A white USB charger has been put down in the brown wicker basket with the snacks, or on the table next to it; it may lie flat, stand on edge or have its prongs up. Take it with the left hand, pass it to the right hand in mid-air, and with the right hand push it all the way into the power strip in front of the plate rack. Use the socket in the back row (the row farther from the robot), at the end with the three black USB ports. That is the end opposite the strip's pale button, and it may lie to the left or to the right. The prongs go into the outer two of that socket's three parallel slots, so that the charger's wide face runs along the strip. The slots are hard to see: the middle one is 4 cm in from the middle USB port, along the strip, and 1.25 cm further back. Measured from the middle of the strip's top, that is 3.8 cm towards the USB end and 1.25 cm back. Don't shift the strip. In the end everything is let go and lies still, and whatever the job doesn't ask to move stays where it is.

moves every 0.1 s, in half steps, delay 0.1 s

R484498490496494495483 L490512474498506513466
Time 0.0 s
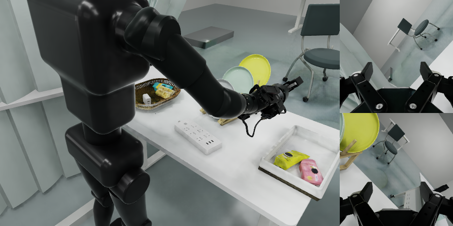C533 R615618475559515580561428468088e534586386 L480617589575500566462418544088e401585505

R467496481492488491484 L481524448494510524466
R472502477492490494489 L474526451496508522477
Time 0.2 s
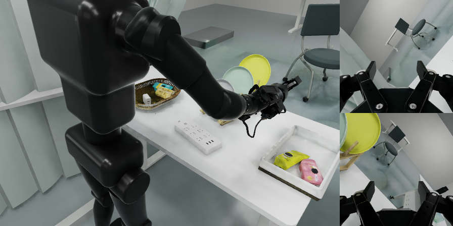C533 R613617475557514581560426471077e534586384 L480618585577505564468417545068e397585505

R469502477491490492500 L474526451496510522494
R459498477489486491500 L476530442495514528500
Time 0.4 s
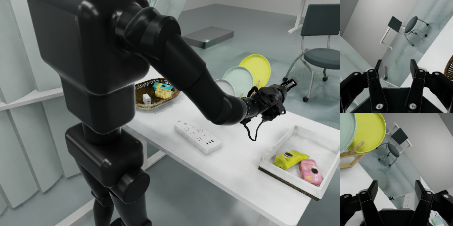C533 R610617473554515583560424475071e533586379 L478621580578512561476415548055e390583504

R469500482492490494500 L479522457497510521500
R466500482491490492500 L479524457496510522500
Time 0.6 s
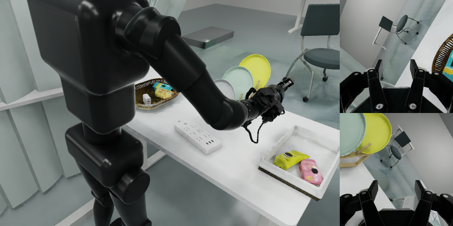C533 R606616471551516585558421480071e533586375 L476624575579520557486414550054e384581503

R452498481488486489500 L477530446494512529500
R468502485492490494500 L481520463496508520500
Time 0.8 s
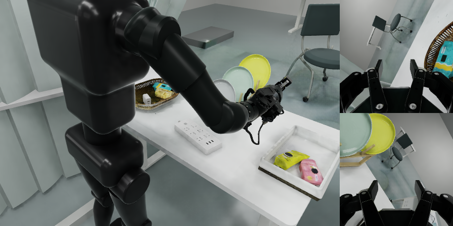C533 R602616470548517586556419485071e532586371 L475626570579528554495415552054e381579503

R467502486492490494500 L483518465497508521500
R448496487489486491500 L481528451495514531500
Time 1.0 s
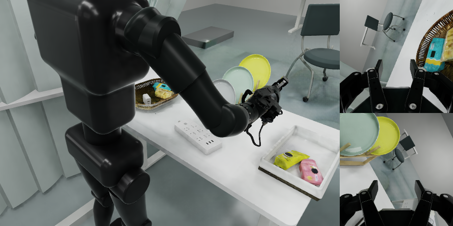C533 R599616468545518587555417489071e532585367 L473628566578535551503415553054e377577504

R439498485487484488500 L478530445492516533500
R439500485487482488500 L476528452495514534500
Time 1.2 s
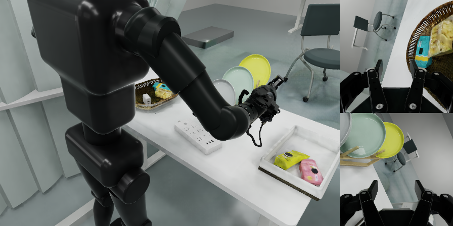C533 R593615467541520589552415496071e531584363 L472632561576545546516418555054e375574504

R438500487488482489500 L480526453495516534500
R438500490488484489500 L483526456495516534500
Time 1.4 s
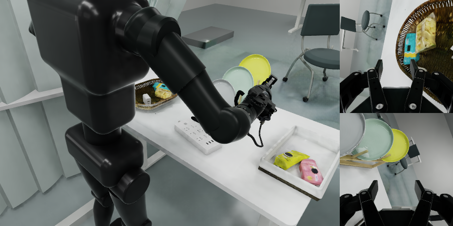C533 R586615466536522591548412502071e531582359 L470636555572556541529422555054e373571506

R435500493487484488500 L487522464495516534500
R434500494487484488500 L488522465494516532500
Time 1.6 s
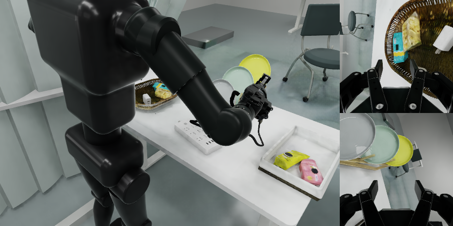C533 R580614465532525592544411509071e530580356 L468639550567566535542428555054e373568508

R435500496488484489500 L491518471495514531500
R434500497486482491500 L492518473495514531500
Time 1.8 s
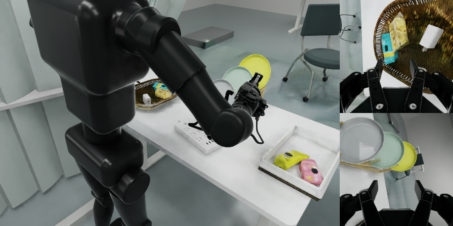C533 R573614465528527592539409515071e530578353 L466643547560574530553435555054e374566510

R435500498485482489500 L497518476495516531500
R436500500487484488500 L499516480496516532500
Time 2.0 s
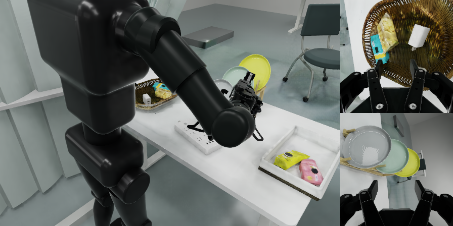C533 R566614465523531592534409522071e530577351 L465646543551582525564444553054e376565512

R436500503488484489500 L501516483495516531500
R435500504488482489500 L504516486495516531500
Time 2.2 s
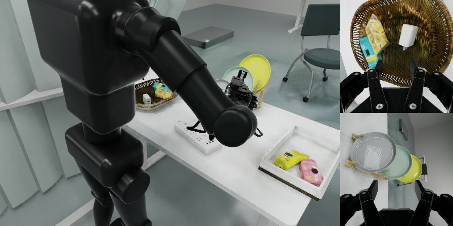C533 R560614465519534592529408528071e530575350 L464649541542588521573454550054e380564515

R462500502493490492500 L506506495497510518500
R469500504495492494500 L510504496498508513500e542476527
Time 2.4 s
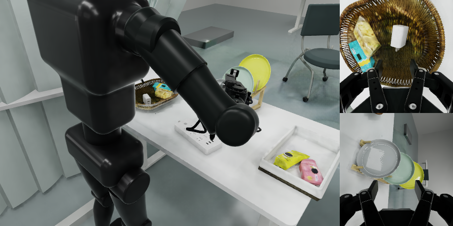C533 R555614465516537592525409533071e531574349 L463651539534592517579462548054e384564517

R463502503492490494500 L500512494496508520500e549472529
R460498506492490494500 L508502506500510518500
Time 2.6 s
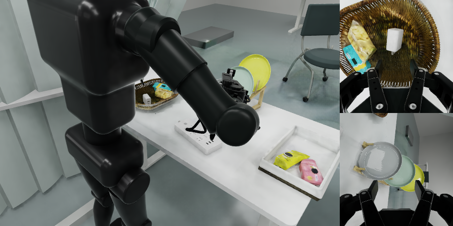C533 R551615466513539591521409536071e531574349 L463653537528595514583469546054e388562519

R480496504496494495500 L513498502499506508500
R483498505497494497500 L506504498499504508500
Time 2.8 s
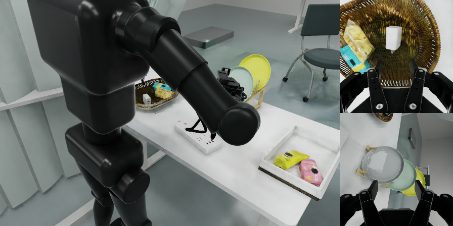C533 R547615466511541590518410539071e531573350 L464653538523596513586473544054e392560521

R481500503496494495500 L502508499499504511500e534480515
R480498504497494497500 L504508499498506510500e537476515
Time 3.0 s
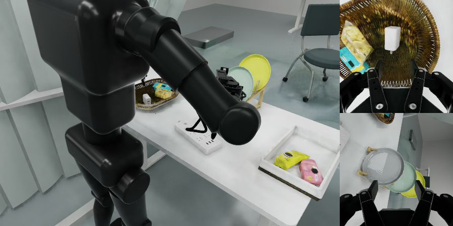C533 R545615466510542590516410540071e531573350 L463654537519597512587477543054e395560522

R484498503497496497500 L509498508500506506500
R486500502497496497500 L508502503500504506500
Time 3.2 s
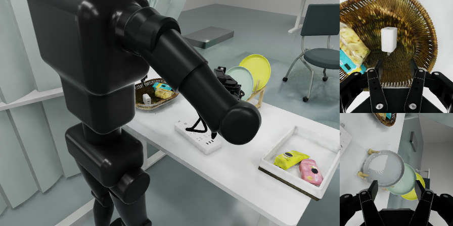C533 R544615467509543590515410541071e532573350 L463655537516598511589481541054e398558523

R484498503497496497500 L504506499498502507500
R484500503497496497500 L503506497498504507500e532482509
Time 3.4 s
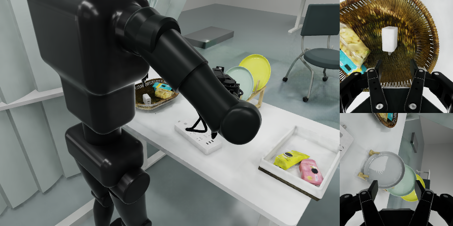C533 R542615467508544590513410543071e532573350 L463656538514598511590483540054e400557524

R489498502 L504502499500504506500e529478509
R494498502 L510496505
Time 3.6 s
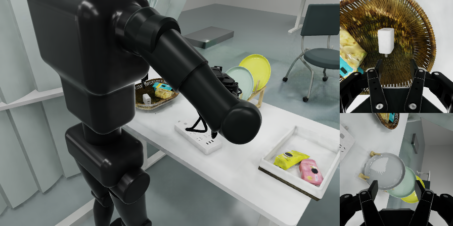C533 R541615467507544589512411543071e532573350 L463657537511599509591486540054e403556524

L507496502
hold
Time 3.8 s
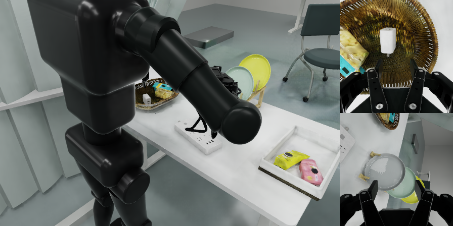C533 R540615467507544589512411543071e532573350 L464656537511599510591486539054e404555525

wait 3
L523506496502500511493
L545512490505500524494
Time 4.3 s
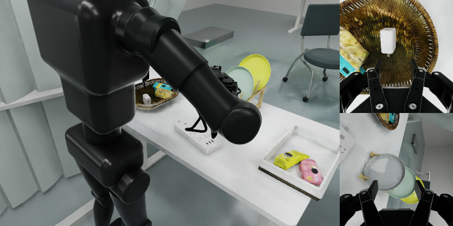C533 R540614467507544589512411543071e532573351 L463657537509599510591488540053e407554525

L557516493508502527500
L551518501510504526500
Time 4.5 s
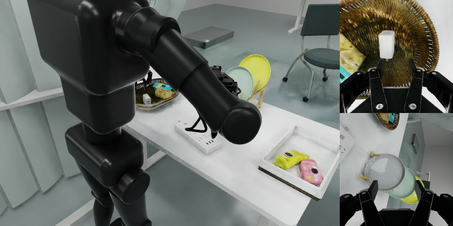C533 R540614467507544589512411543071e532573351 L466660536498599511591497541049e419553524

L535530504508504515500
L522540504503504503500e552524468
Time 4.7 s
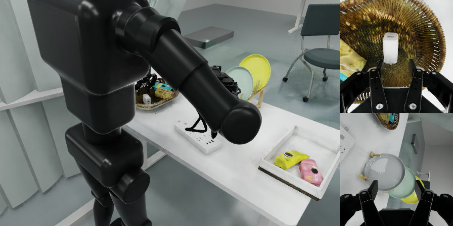C533 R540614467507544589512411543071e532573351 L470662537490599514591504540049e431552520

L498540501e527522479
L500528500
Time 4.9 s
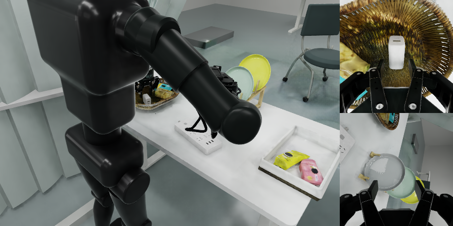C533 R540614467507544589512411543071e532573351 L471666537489598514592505540049e436555517

L502514499500502500460
L497506497500502500460
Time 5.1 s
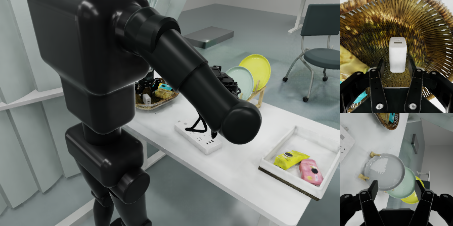C533 R540614467507544589512411543071e532573351 L471668537489598514592505540043e437556516

L500502500500500500464
L499502498500500500473
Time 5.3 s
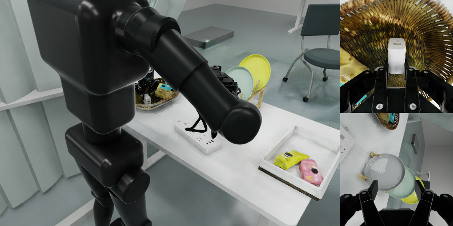C533 R540614467507544589512411543071e532573351 L471669537489598515592504539028e437556516

L499502498500500500473
L497502497500500500473
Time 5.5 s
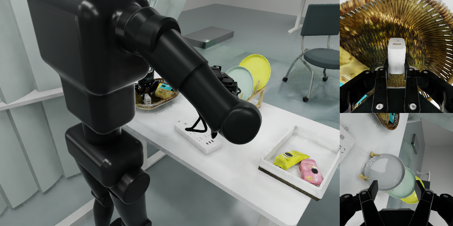C533 R540614467507544589512411543071e532573351 L471669537489598515592504539028e437556516

R473502505495492494500 L500478494496498498490
R445504510488482489500 L503454492495498497490
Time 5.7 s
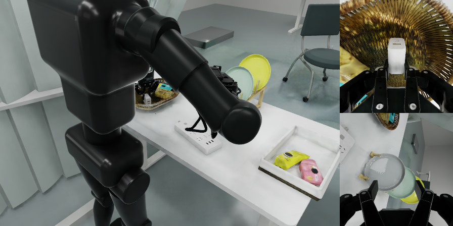C533 R539615467507545589510411544071e532573351 L471668537489598514592504539028e437556516

R434500515487480488500 L512438492487492488490
R438498517488480486500 L518436484476484481490e474436525
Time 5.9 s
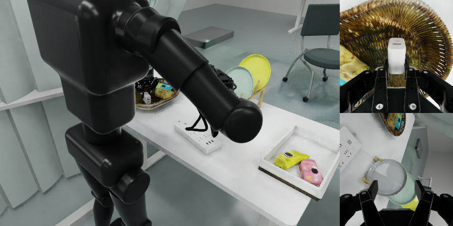C533 R533616468503550587503413550071e533574353 L472664535491599510592504540028e435551519

R438498520489480488500 L521440479473482481490e477442520
R442500519488480486500 L530440477474486480490
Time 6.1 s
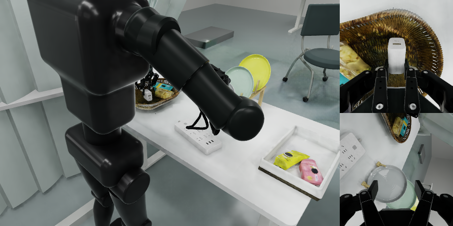C533 R527616470500554584495416554071e535575356 L473658531497600499589503545028e432546521

R445500519489480488500e533490553 L532448464473486481490
R449500521489482488500e537482558 L530456458471484482490
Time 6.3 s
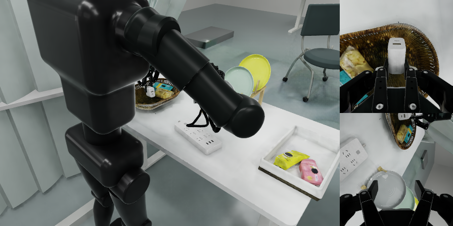C533 R521617471496558581488419557071e537576361 L477652528505599489587501549028e430542523

R472498514492488491500 L520474472482490489490
R475496514493488492500 L519478470484492490490e503482500
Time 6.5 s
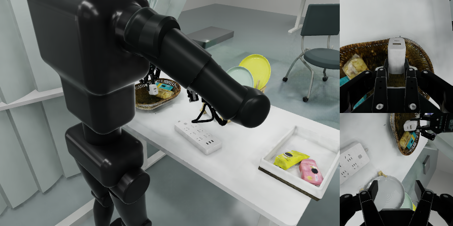C533 R516617473494561579481422560071e540574366 L480648523511597480585501553028e427541524

R471504512489484491500 L530474452478490487490e506482498
R472502514493486492500e524478546 L532474464484494488490
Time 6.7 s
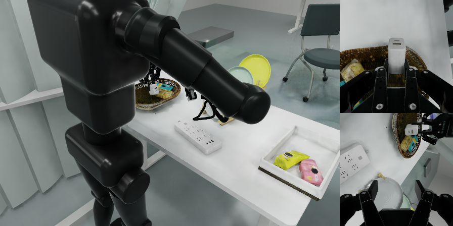C533 R514618473493564576477425561071e541574370 L482646519515595474583502556028e427539524

R478502514493488492500e529464549 L531478460482494489490
R479504513491486489500 L535478448477492489490
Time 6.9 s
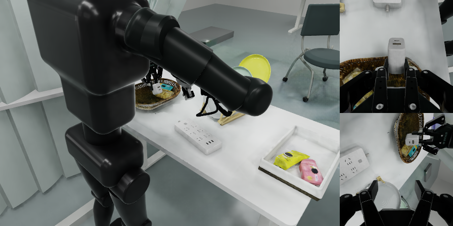C533 R511618474490567574472427562071e544571375 L485643515520593468581502558028e427539524

R483502514494486490500 L532482445477492489490
R485502513494488490500 L532486445480492489490e510504496
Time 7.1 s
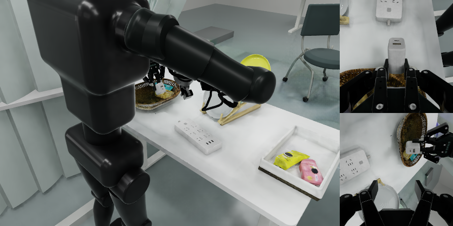C533 R508619475489569571466430563071e546568380 L489641509525589461580504560028e427540524

R484506512491488492500e517454556 L535486443480494489490e514504495
R488502513492488491500 L536484444481496490490
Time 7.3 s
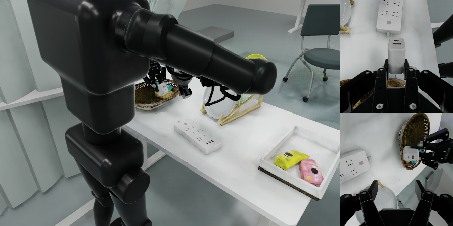C533 R506620476488572568462433564071e548564385 L492640504530584455578505562028e427540524

R495498512496492493500 L524490463488498495490
R494504508496494495500 L518496469489498496490
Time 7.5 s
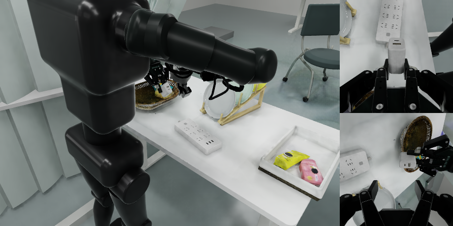C533 R505620477488574566458436564071e549561389 L496638499533580451577507563028e428541523

R495508507496494495500e505472527 L521494469489498494490
R497506505497494497500e505466527 L519496470490498495490
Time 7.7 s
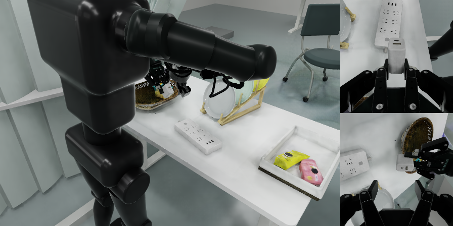C533 R505621478487575565455438564071e549559392 L497637496535578448577508563028e429542523

R499500508499494496500 L516496476492498497490
R501502507 L514496480493498498490
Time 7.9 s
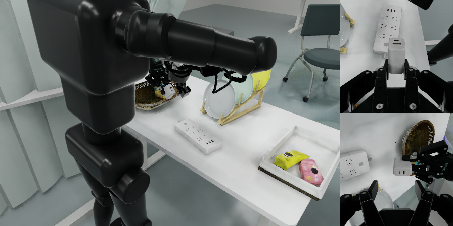C533 R504621478487576564453439564071e550556394 L499637493536576446577509563028e429543523

R498504504499498498500 L511498485495498497490e514496495
R497504503497498500500e501468523 L509498486e514494495
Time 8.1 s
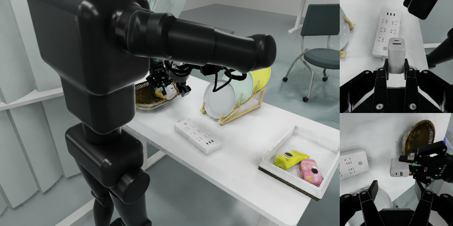C533 R504621479487576563452439563071e550555396 L500637491538574444576510564028e430544522

R497504503496496498500e502460527 L511496491497500497490
R504498507500496494500 L511494488
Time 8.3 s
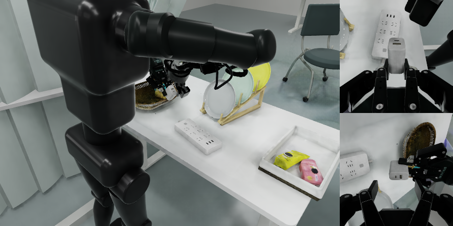C533 R503622479486577562452440564071e550553398 L501636490538573443576510564028e431544522

R500500506 L508498488496500498490
Re499474517 L506498489
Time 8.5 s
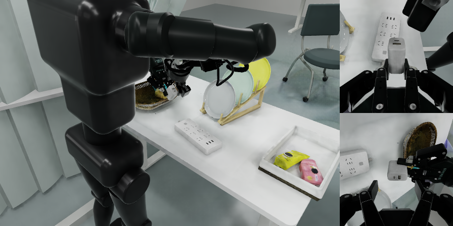C533 R504622479487578562450441563071e550550399 L502636489539572443576510564028e431544522

Re499474517 L505498496
R504496505
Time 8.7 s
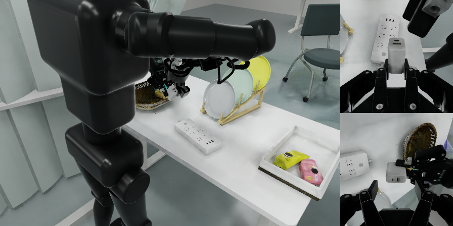C533 R503623479486578562450441563071e550549401 L502636488539571442577510564028e432544522

hold
hold
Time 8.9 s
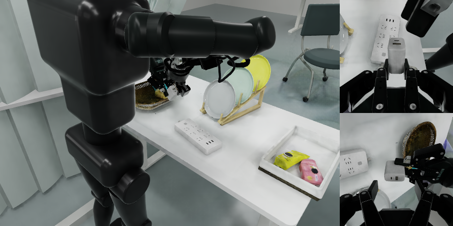C533 R503622480487577562450441563071e550548401 L502636488539571442576510564028e432544522

hold
hold
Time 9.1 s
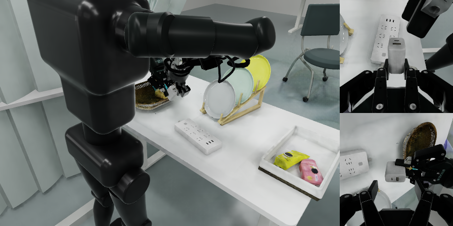C533 R503622479487578562450441563071e550548401 L502636488539571442576510564028e432544522

hold
hold
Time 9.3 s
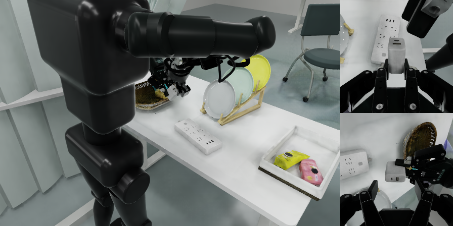C533 R504622479487577562450441563071e550548401 L503636488539571442576510564028e432544522

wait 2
R499514508500502500493
R498528515499502498493
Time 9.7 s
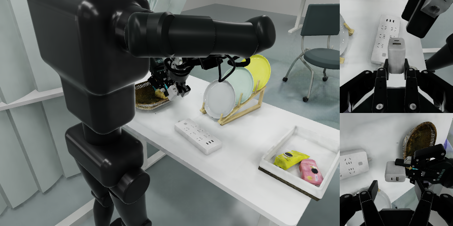C533 R504623480487577562450441563070e550548402 L503636488539571442576510564028e432544522

R493540522
R491542529e483512541
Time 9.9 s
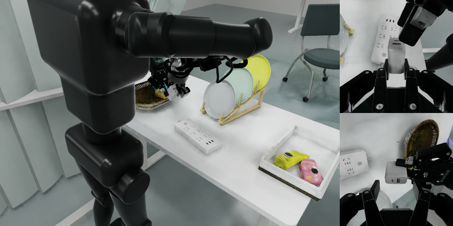C533 R504626482488578562450441564065e549549404 L503636488539571442576510564028e432544522

R493534522e486502536
R496520517
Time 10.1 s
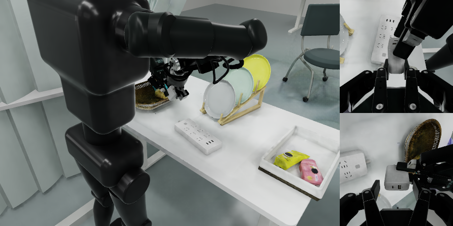C533 R503630485488578562451441564064e547551408 L503636488539571442576510564028e432544522

R497508508500500500460
R496504501498500501460
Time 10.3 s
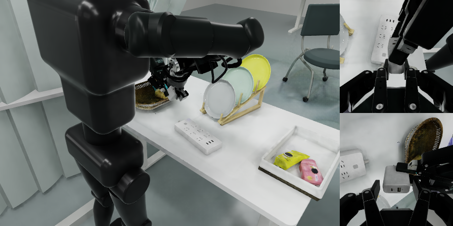C533 R503631486488578562450442564058e546551410 L503636488539571442576510564028e432544522

R499502498498500501460
R499500498501500502460
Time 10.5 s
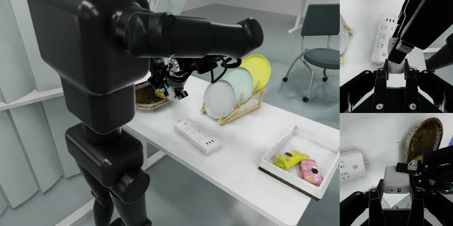C533 R503632486488578562450442564048e546551410 L502636488539571442576510564028e432544522

R499500498501500502460
R499500498500500500460
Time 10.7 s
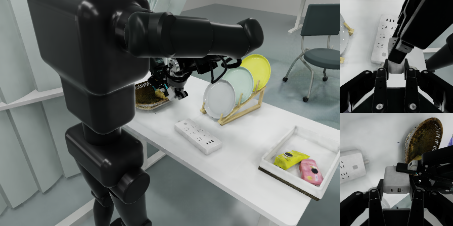C533 R503632486488578562451441564048e546551410 L502636488539571442576510564028e432544522

L500500500500500500520
L500500500500500500520
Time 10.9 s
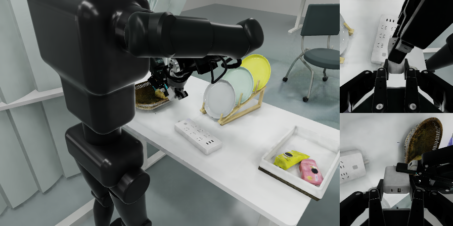C533 R503632486488578562451441564048e546551410 L502636488539571442576510564028e432544522

L500500500500500500517
hold
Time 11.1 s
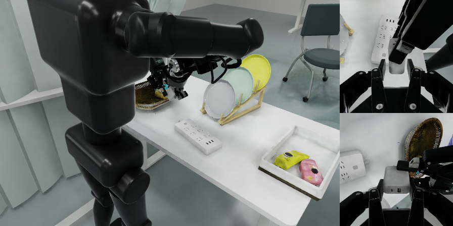C533 R503632486488578562451441564048e546551410 L503636488539571442576510564045e432544522

hold
hold
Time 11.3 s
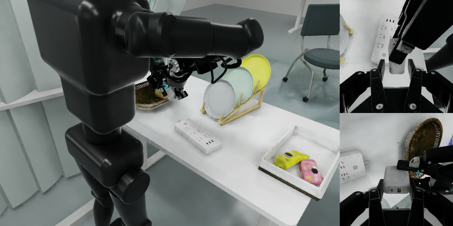C533 R503632486488578562451441564048e546551410 L503636488539571442576510564047e432544522

hold
R511494491495502497490 L488486511
R524488482492504494490 L477472523
R531488481488506486490 L462464533502498499500e469452514
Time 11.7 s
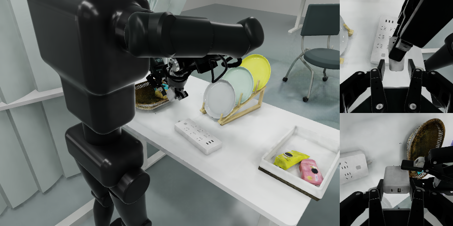C533 R504631484489580559450444566048e546550410 L501634488539571441577510563047e431543522

R533494480481508482490e486446536 L448462532504496499500e458444516
R518496490487506488490e483446541 L461470526
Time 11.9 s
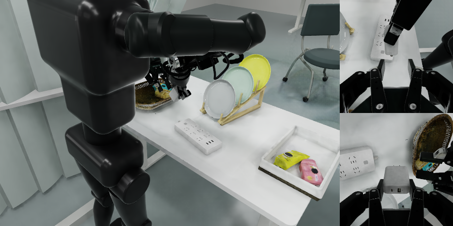C533 R507631482495584555450451571048e546546411 L497630491539571442576510564047e427538524

R522494492488504486490 L456488507504496499500
R531500481483504483490 L438504487506496498500
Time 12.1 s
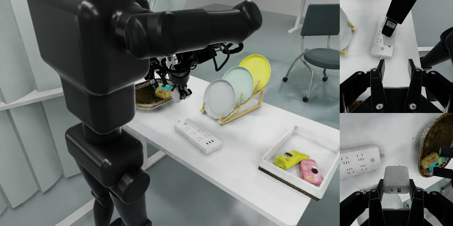C533 R509631480500586550449457575048e545541415 L493628492540572443576508565047e423534525

R531500484487504485490 L440506483
R538504477483506483490e478458530 L471500494
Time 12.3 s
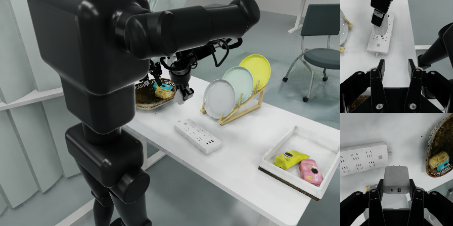C533 R512631478506589545448464578048e543539417 L487629491541573445575507565047e419533526

R551510464477508480490e472452535 L491500502
R559508467482502476490 L497502503
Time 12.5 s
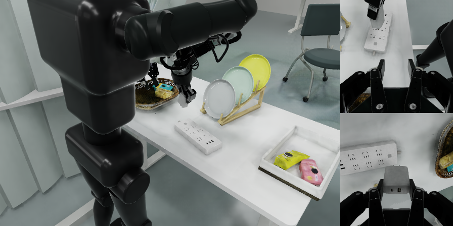C533 R517633474512592537449474582048e541535419 L485628490542572445575507566047e417532526

R558516463482502479490
R546516468484502485490 Le509492498
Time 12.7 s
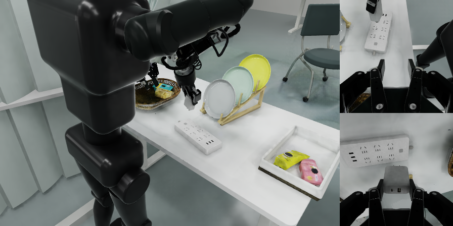C533 R521633471518593532448481583048e540532421 L485628490542572445575507566047e417532526

R543522470489498488490e482482519 Le509490498
R549528465491494487490e480484520
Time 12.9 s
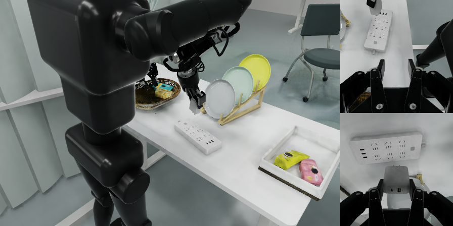C533 R527636466524594526448490585048e539531423 L484629490542573445575507566047e418531526

R547524469492492485490
R533536480498494491490
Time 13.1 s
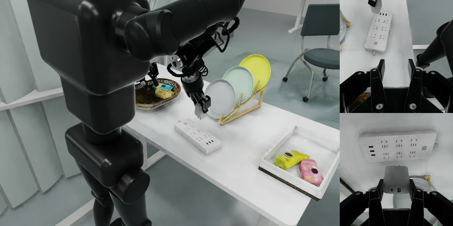C533 R532639462529593523445496584048e537530424 L484629490542573445575506566047e418531526

R521546484500496497490
R517546483499496498490e492524515
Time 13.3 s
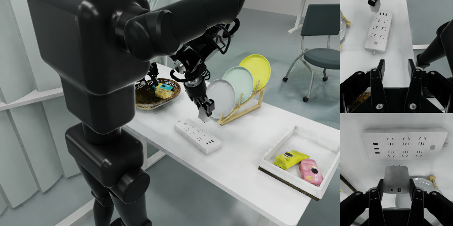C533 R535643461531592524443498582048e537532425 L484629490542573445575507566047e418531526

R514536488e488516516
R507528496
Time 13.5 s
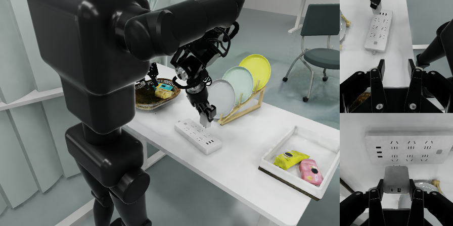C533 R537647459530592524442498582048e536535426 L484629490542573445575507566047e418531526

R503526500
R500522500
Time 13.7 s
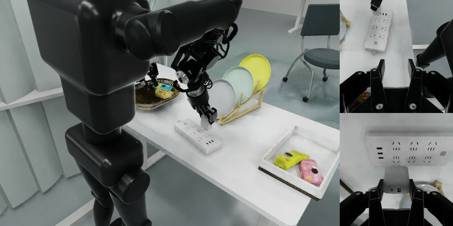C533 R537650459531592524442498581048e536537427 L484629490542573445575507566047e419531526

R500514500
R500512500 Le510492496
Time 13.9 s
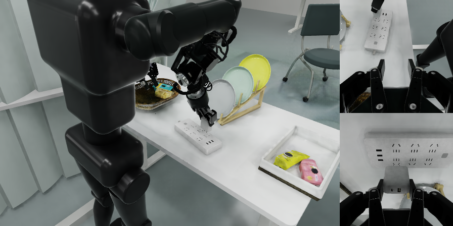C533 R537652459531592524442498581048e536538427 L484629490542573445575507566047e419531526

R501514502 Le510490496
R501514502
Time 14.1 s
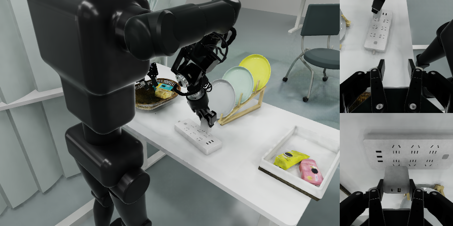C533 R537653459531592524442498581048e535539427 L484629490542573445575507566047e419530526

R501512502
R500512500
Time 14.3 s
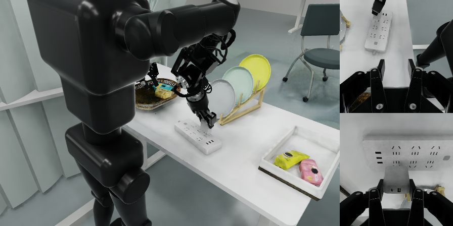C533 R537654459531592524442498582048e535541427 L484629490542573445575506566047e420530525

R500508500
hold
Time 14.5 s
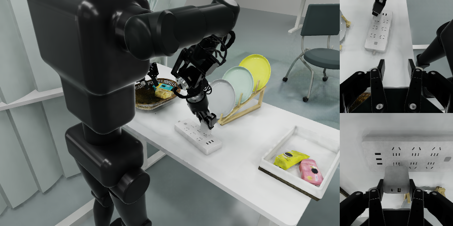C533 R537655459531592524442498582048e535541428 L484629490542573445575507566047e420530525

hold
hold
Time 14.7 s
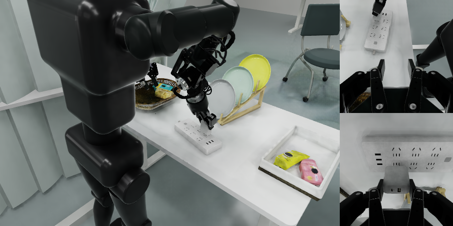C533 R537655459531592524442498582048e535542428 L484629490542573445575507566047e420530525

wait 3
R500502500
R502504499
R502506499
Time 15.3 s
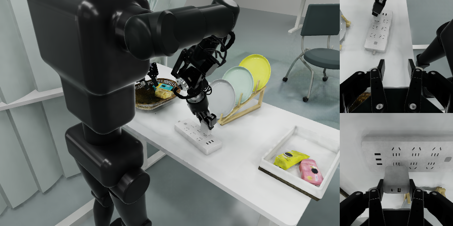C533 R538655459531592524442498582048e535542428 L484629490542573445575507566047e420530525

R500506500
R498504501
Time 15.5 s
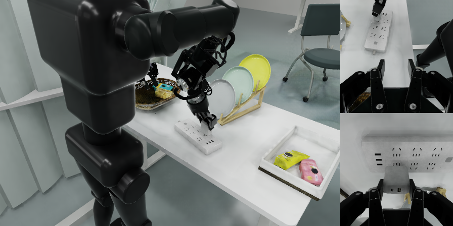C533 R538656459531592524442498582048e535542428 L484629490542573445575507566047e420530525

R500502500
R500502500
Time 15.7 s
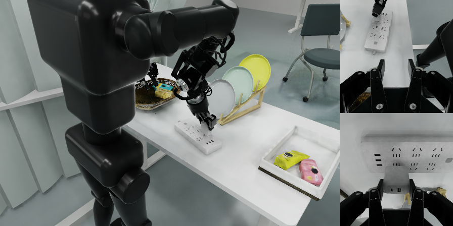C533 R538656459531592524442498582048e535543428 L484629490542573445575507566047e420530525

R500504500
R500504500
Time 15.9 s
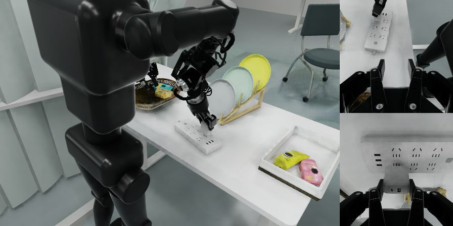C533 R538657459531592524442498582048e535543428 L484629490542573445575507566047e420530525

R499504498
hold
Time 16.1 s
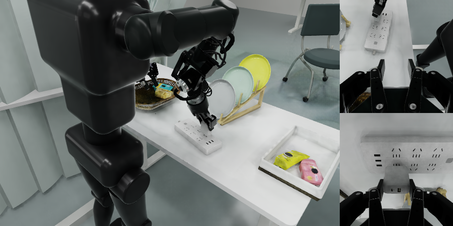C533 R538657459531592524442498582048e535543428 L484629490542573445575507566047e420530525

R500502500
R501502502
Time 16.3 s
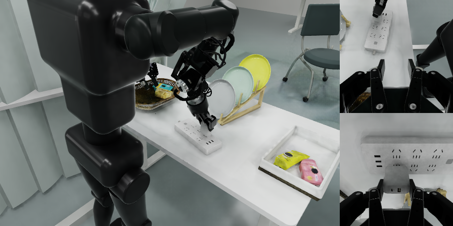C533 R538657459531592524442498581048e535543428 L484629490542573445575507566047e420530525

R500504500
R500506500
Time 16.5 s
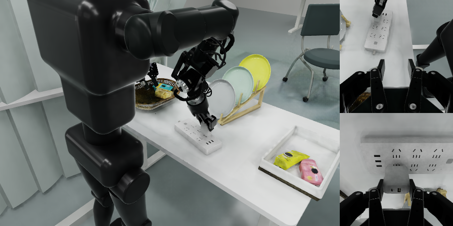C533 R538657459531592524442498582048e535544428 L484629490542573445575507566047e420530525

R500508500
R500510500
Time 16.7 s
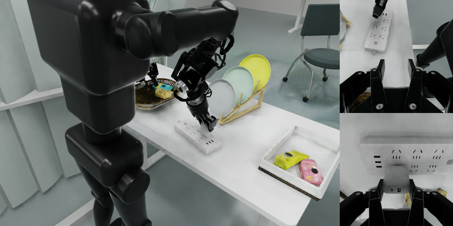C533 R538658459531592524442498582048e535544428 L484629490542573445575507566047e420530525

R500512500
R500510500
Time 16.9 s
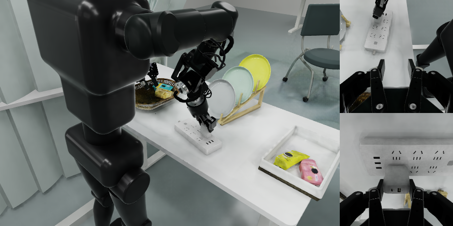C533 R538659459531592524442498582048e535545428 L484629490542573445575507566047e420530525

R500510500
R500508500
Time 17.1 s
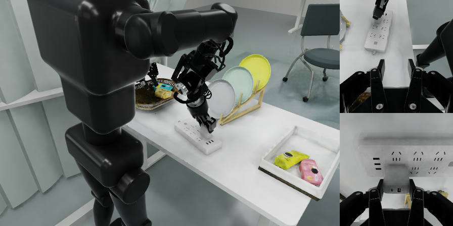C533 R538660459531592524442498582048e535546428 L484629490542573445575507566047e420530525

R499506498
hold
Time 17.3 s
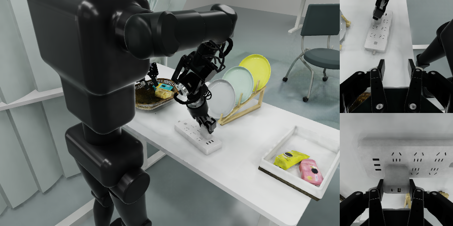C533 R538661459531592524442498582048e534547428 L484629490542573445575507566047e420530525

R500502500
R501502502e506508492
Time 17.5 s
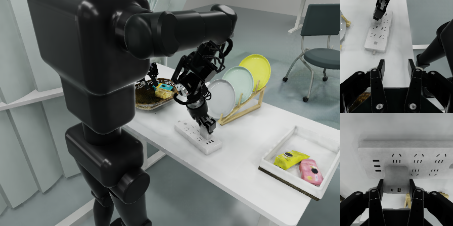C533 R538661458531592524442498581048e535547428 L484629490542573445575507566047e420530525

R501504502e506508492
R500504497
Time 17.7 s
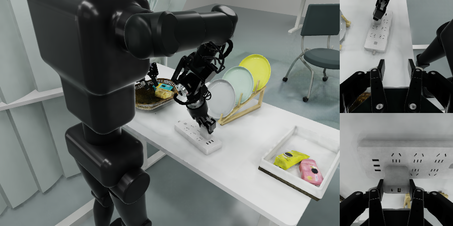C533 R538661459531592524441498581048e535547427 L484629490542573445575507566047e420530525

R499504498
R500500500
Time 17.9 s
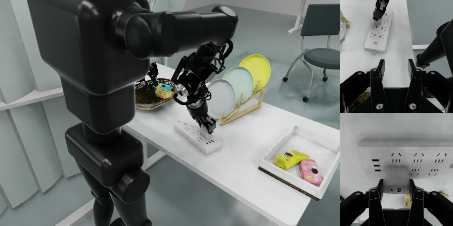C533 R538661459531592524442498581048e535548427 L484629490542573445575507566047e420530525

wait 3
R500500500500500500520
R500500500500500500520
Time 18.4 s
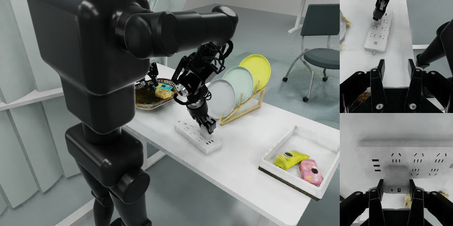C533 R538661459531592524442498581049e535548427 L484629490542573445575507566047e420530525

R500500500500500500518
hold
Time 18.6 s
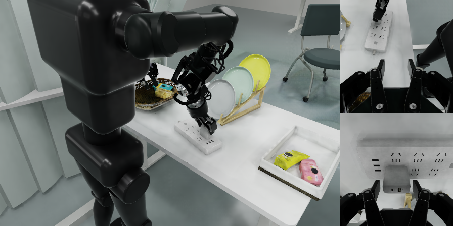C533 R538661459531592524442498581065e535548427 L484629490542573445575507566047e420530525

hold
hold
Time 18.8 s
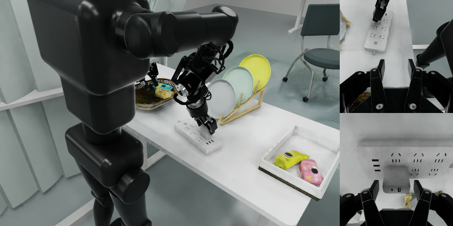C533 R538661459531592524442498581068e535547427 L484629490542573445575507566047e420530525

hold
R493482495
R486462491
R486438491
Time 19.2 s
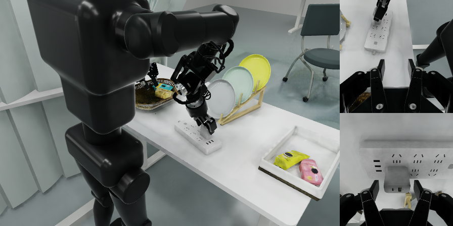C533 R536659458531592524442498581068e536546427 L484629490542573445575507566047e420530525

R486424491
R492416494
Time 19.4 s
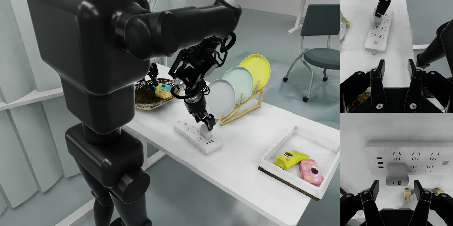C533 R535653456530592523442498581068e536540426 L484629490542573445575507566047e420530525

R496414495501500502500
R501446502
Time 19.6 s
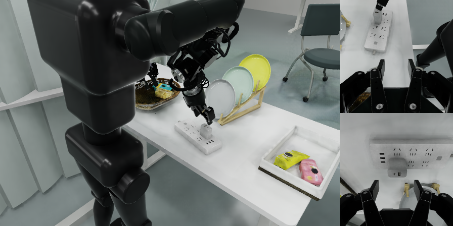C533 R533645455530593523442498581068e537533425 L484629490542573445575507566047e420530525

R504480505e490474504
Re488490511
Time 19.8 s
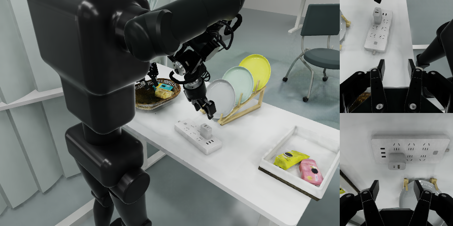C533 R534640455530592524442498582068e537529424 L484629490542573445575507566047e420530525

hold
hold
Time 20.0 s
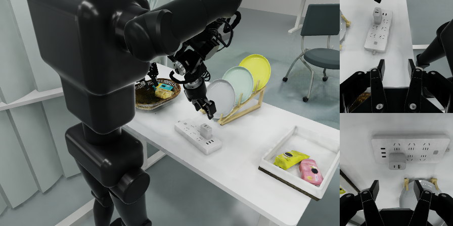C533 R534640455530592524442498582068e536528425 L484629490542573445575507566047e420530525

hold
hold
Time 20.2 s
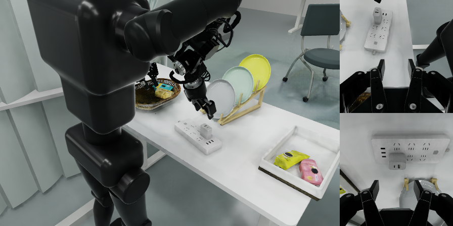C533 R534640455530592524442498582068e536528425 L484629490542573445575507566047e420530525

hold
hold
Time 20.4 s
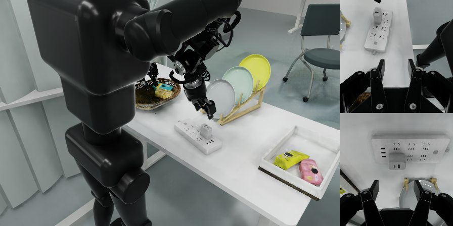C533 R534640456530592524442498582068e536528425 L484629490542573445575507566047e420530525

hold
hold
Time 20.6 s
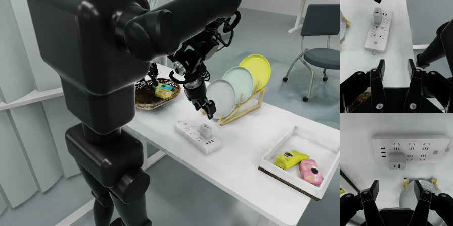C533 R534640456530592524442498582068e536528425 L484629490542573445575507566047e420530525

hold
hold
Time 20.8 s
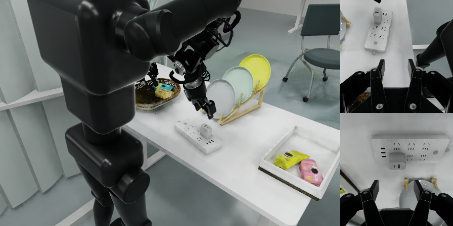C533 R534640456530592524442498581068e536528425 L484629490542573445575507566047e420530525

hold
hold
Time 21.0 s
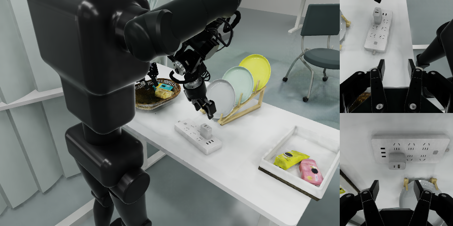C533 R534640456530592524442498581068e536528425 L484629490542573445575507566047e420530525

hold
hold
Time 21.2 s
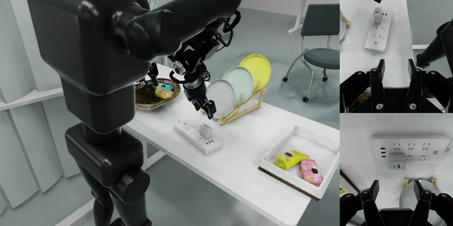C533 R534640456530592524442498581068e536528425 L484629490542573445575507566047e420530525

done
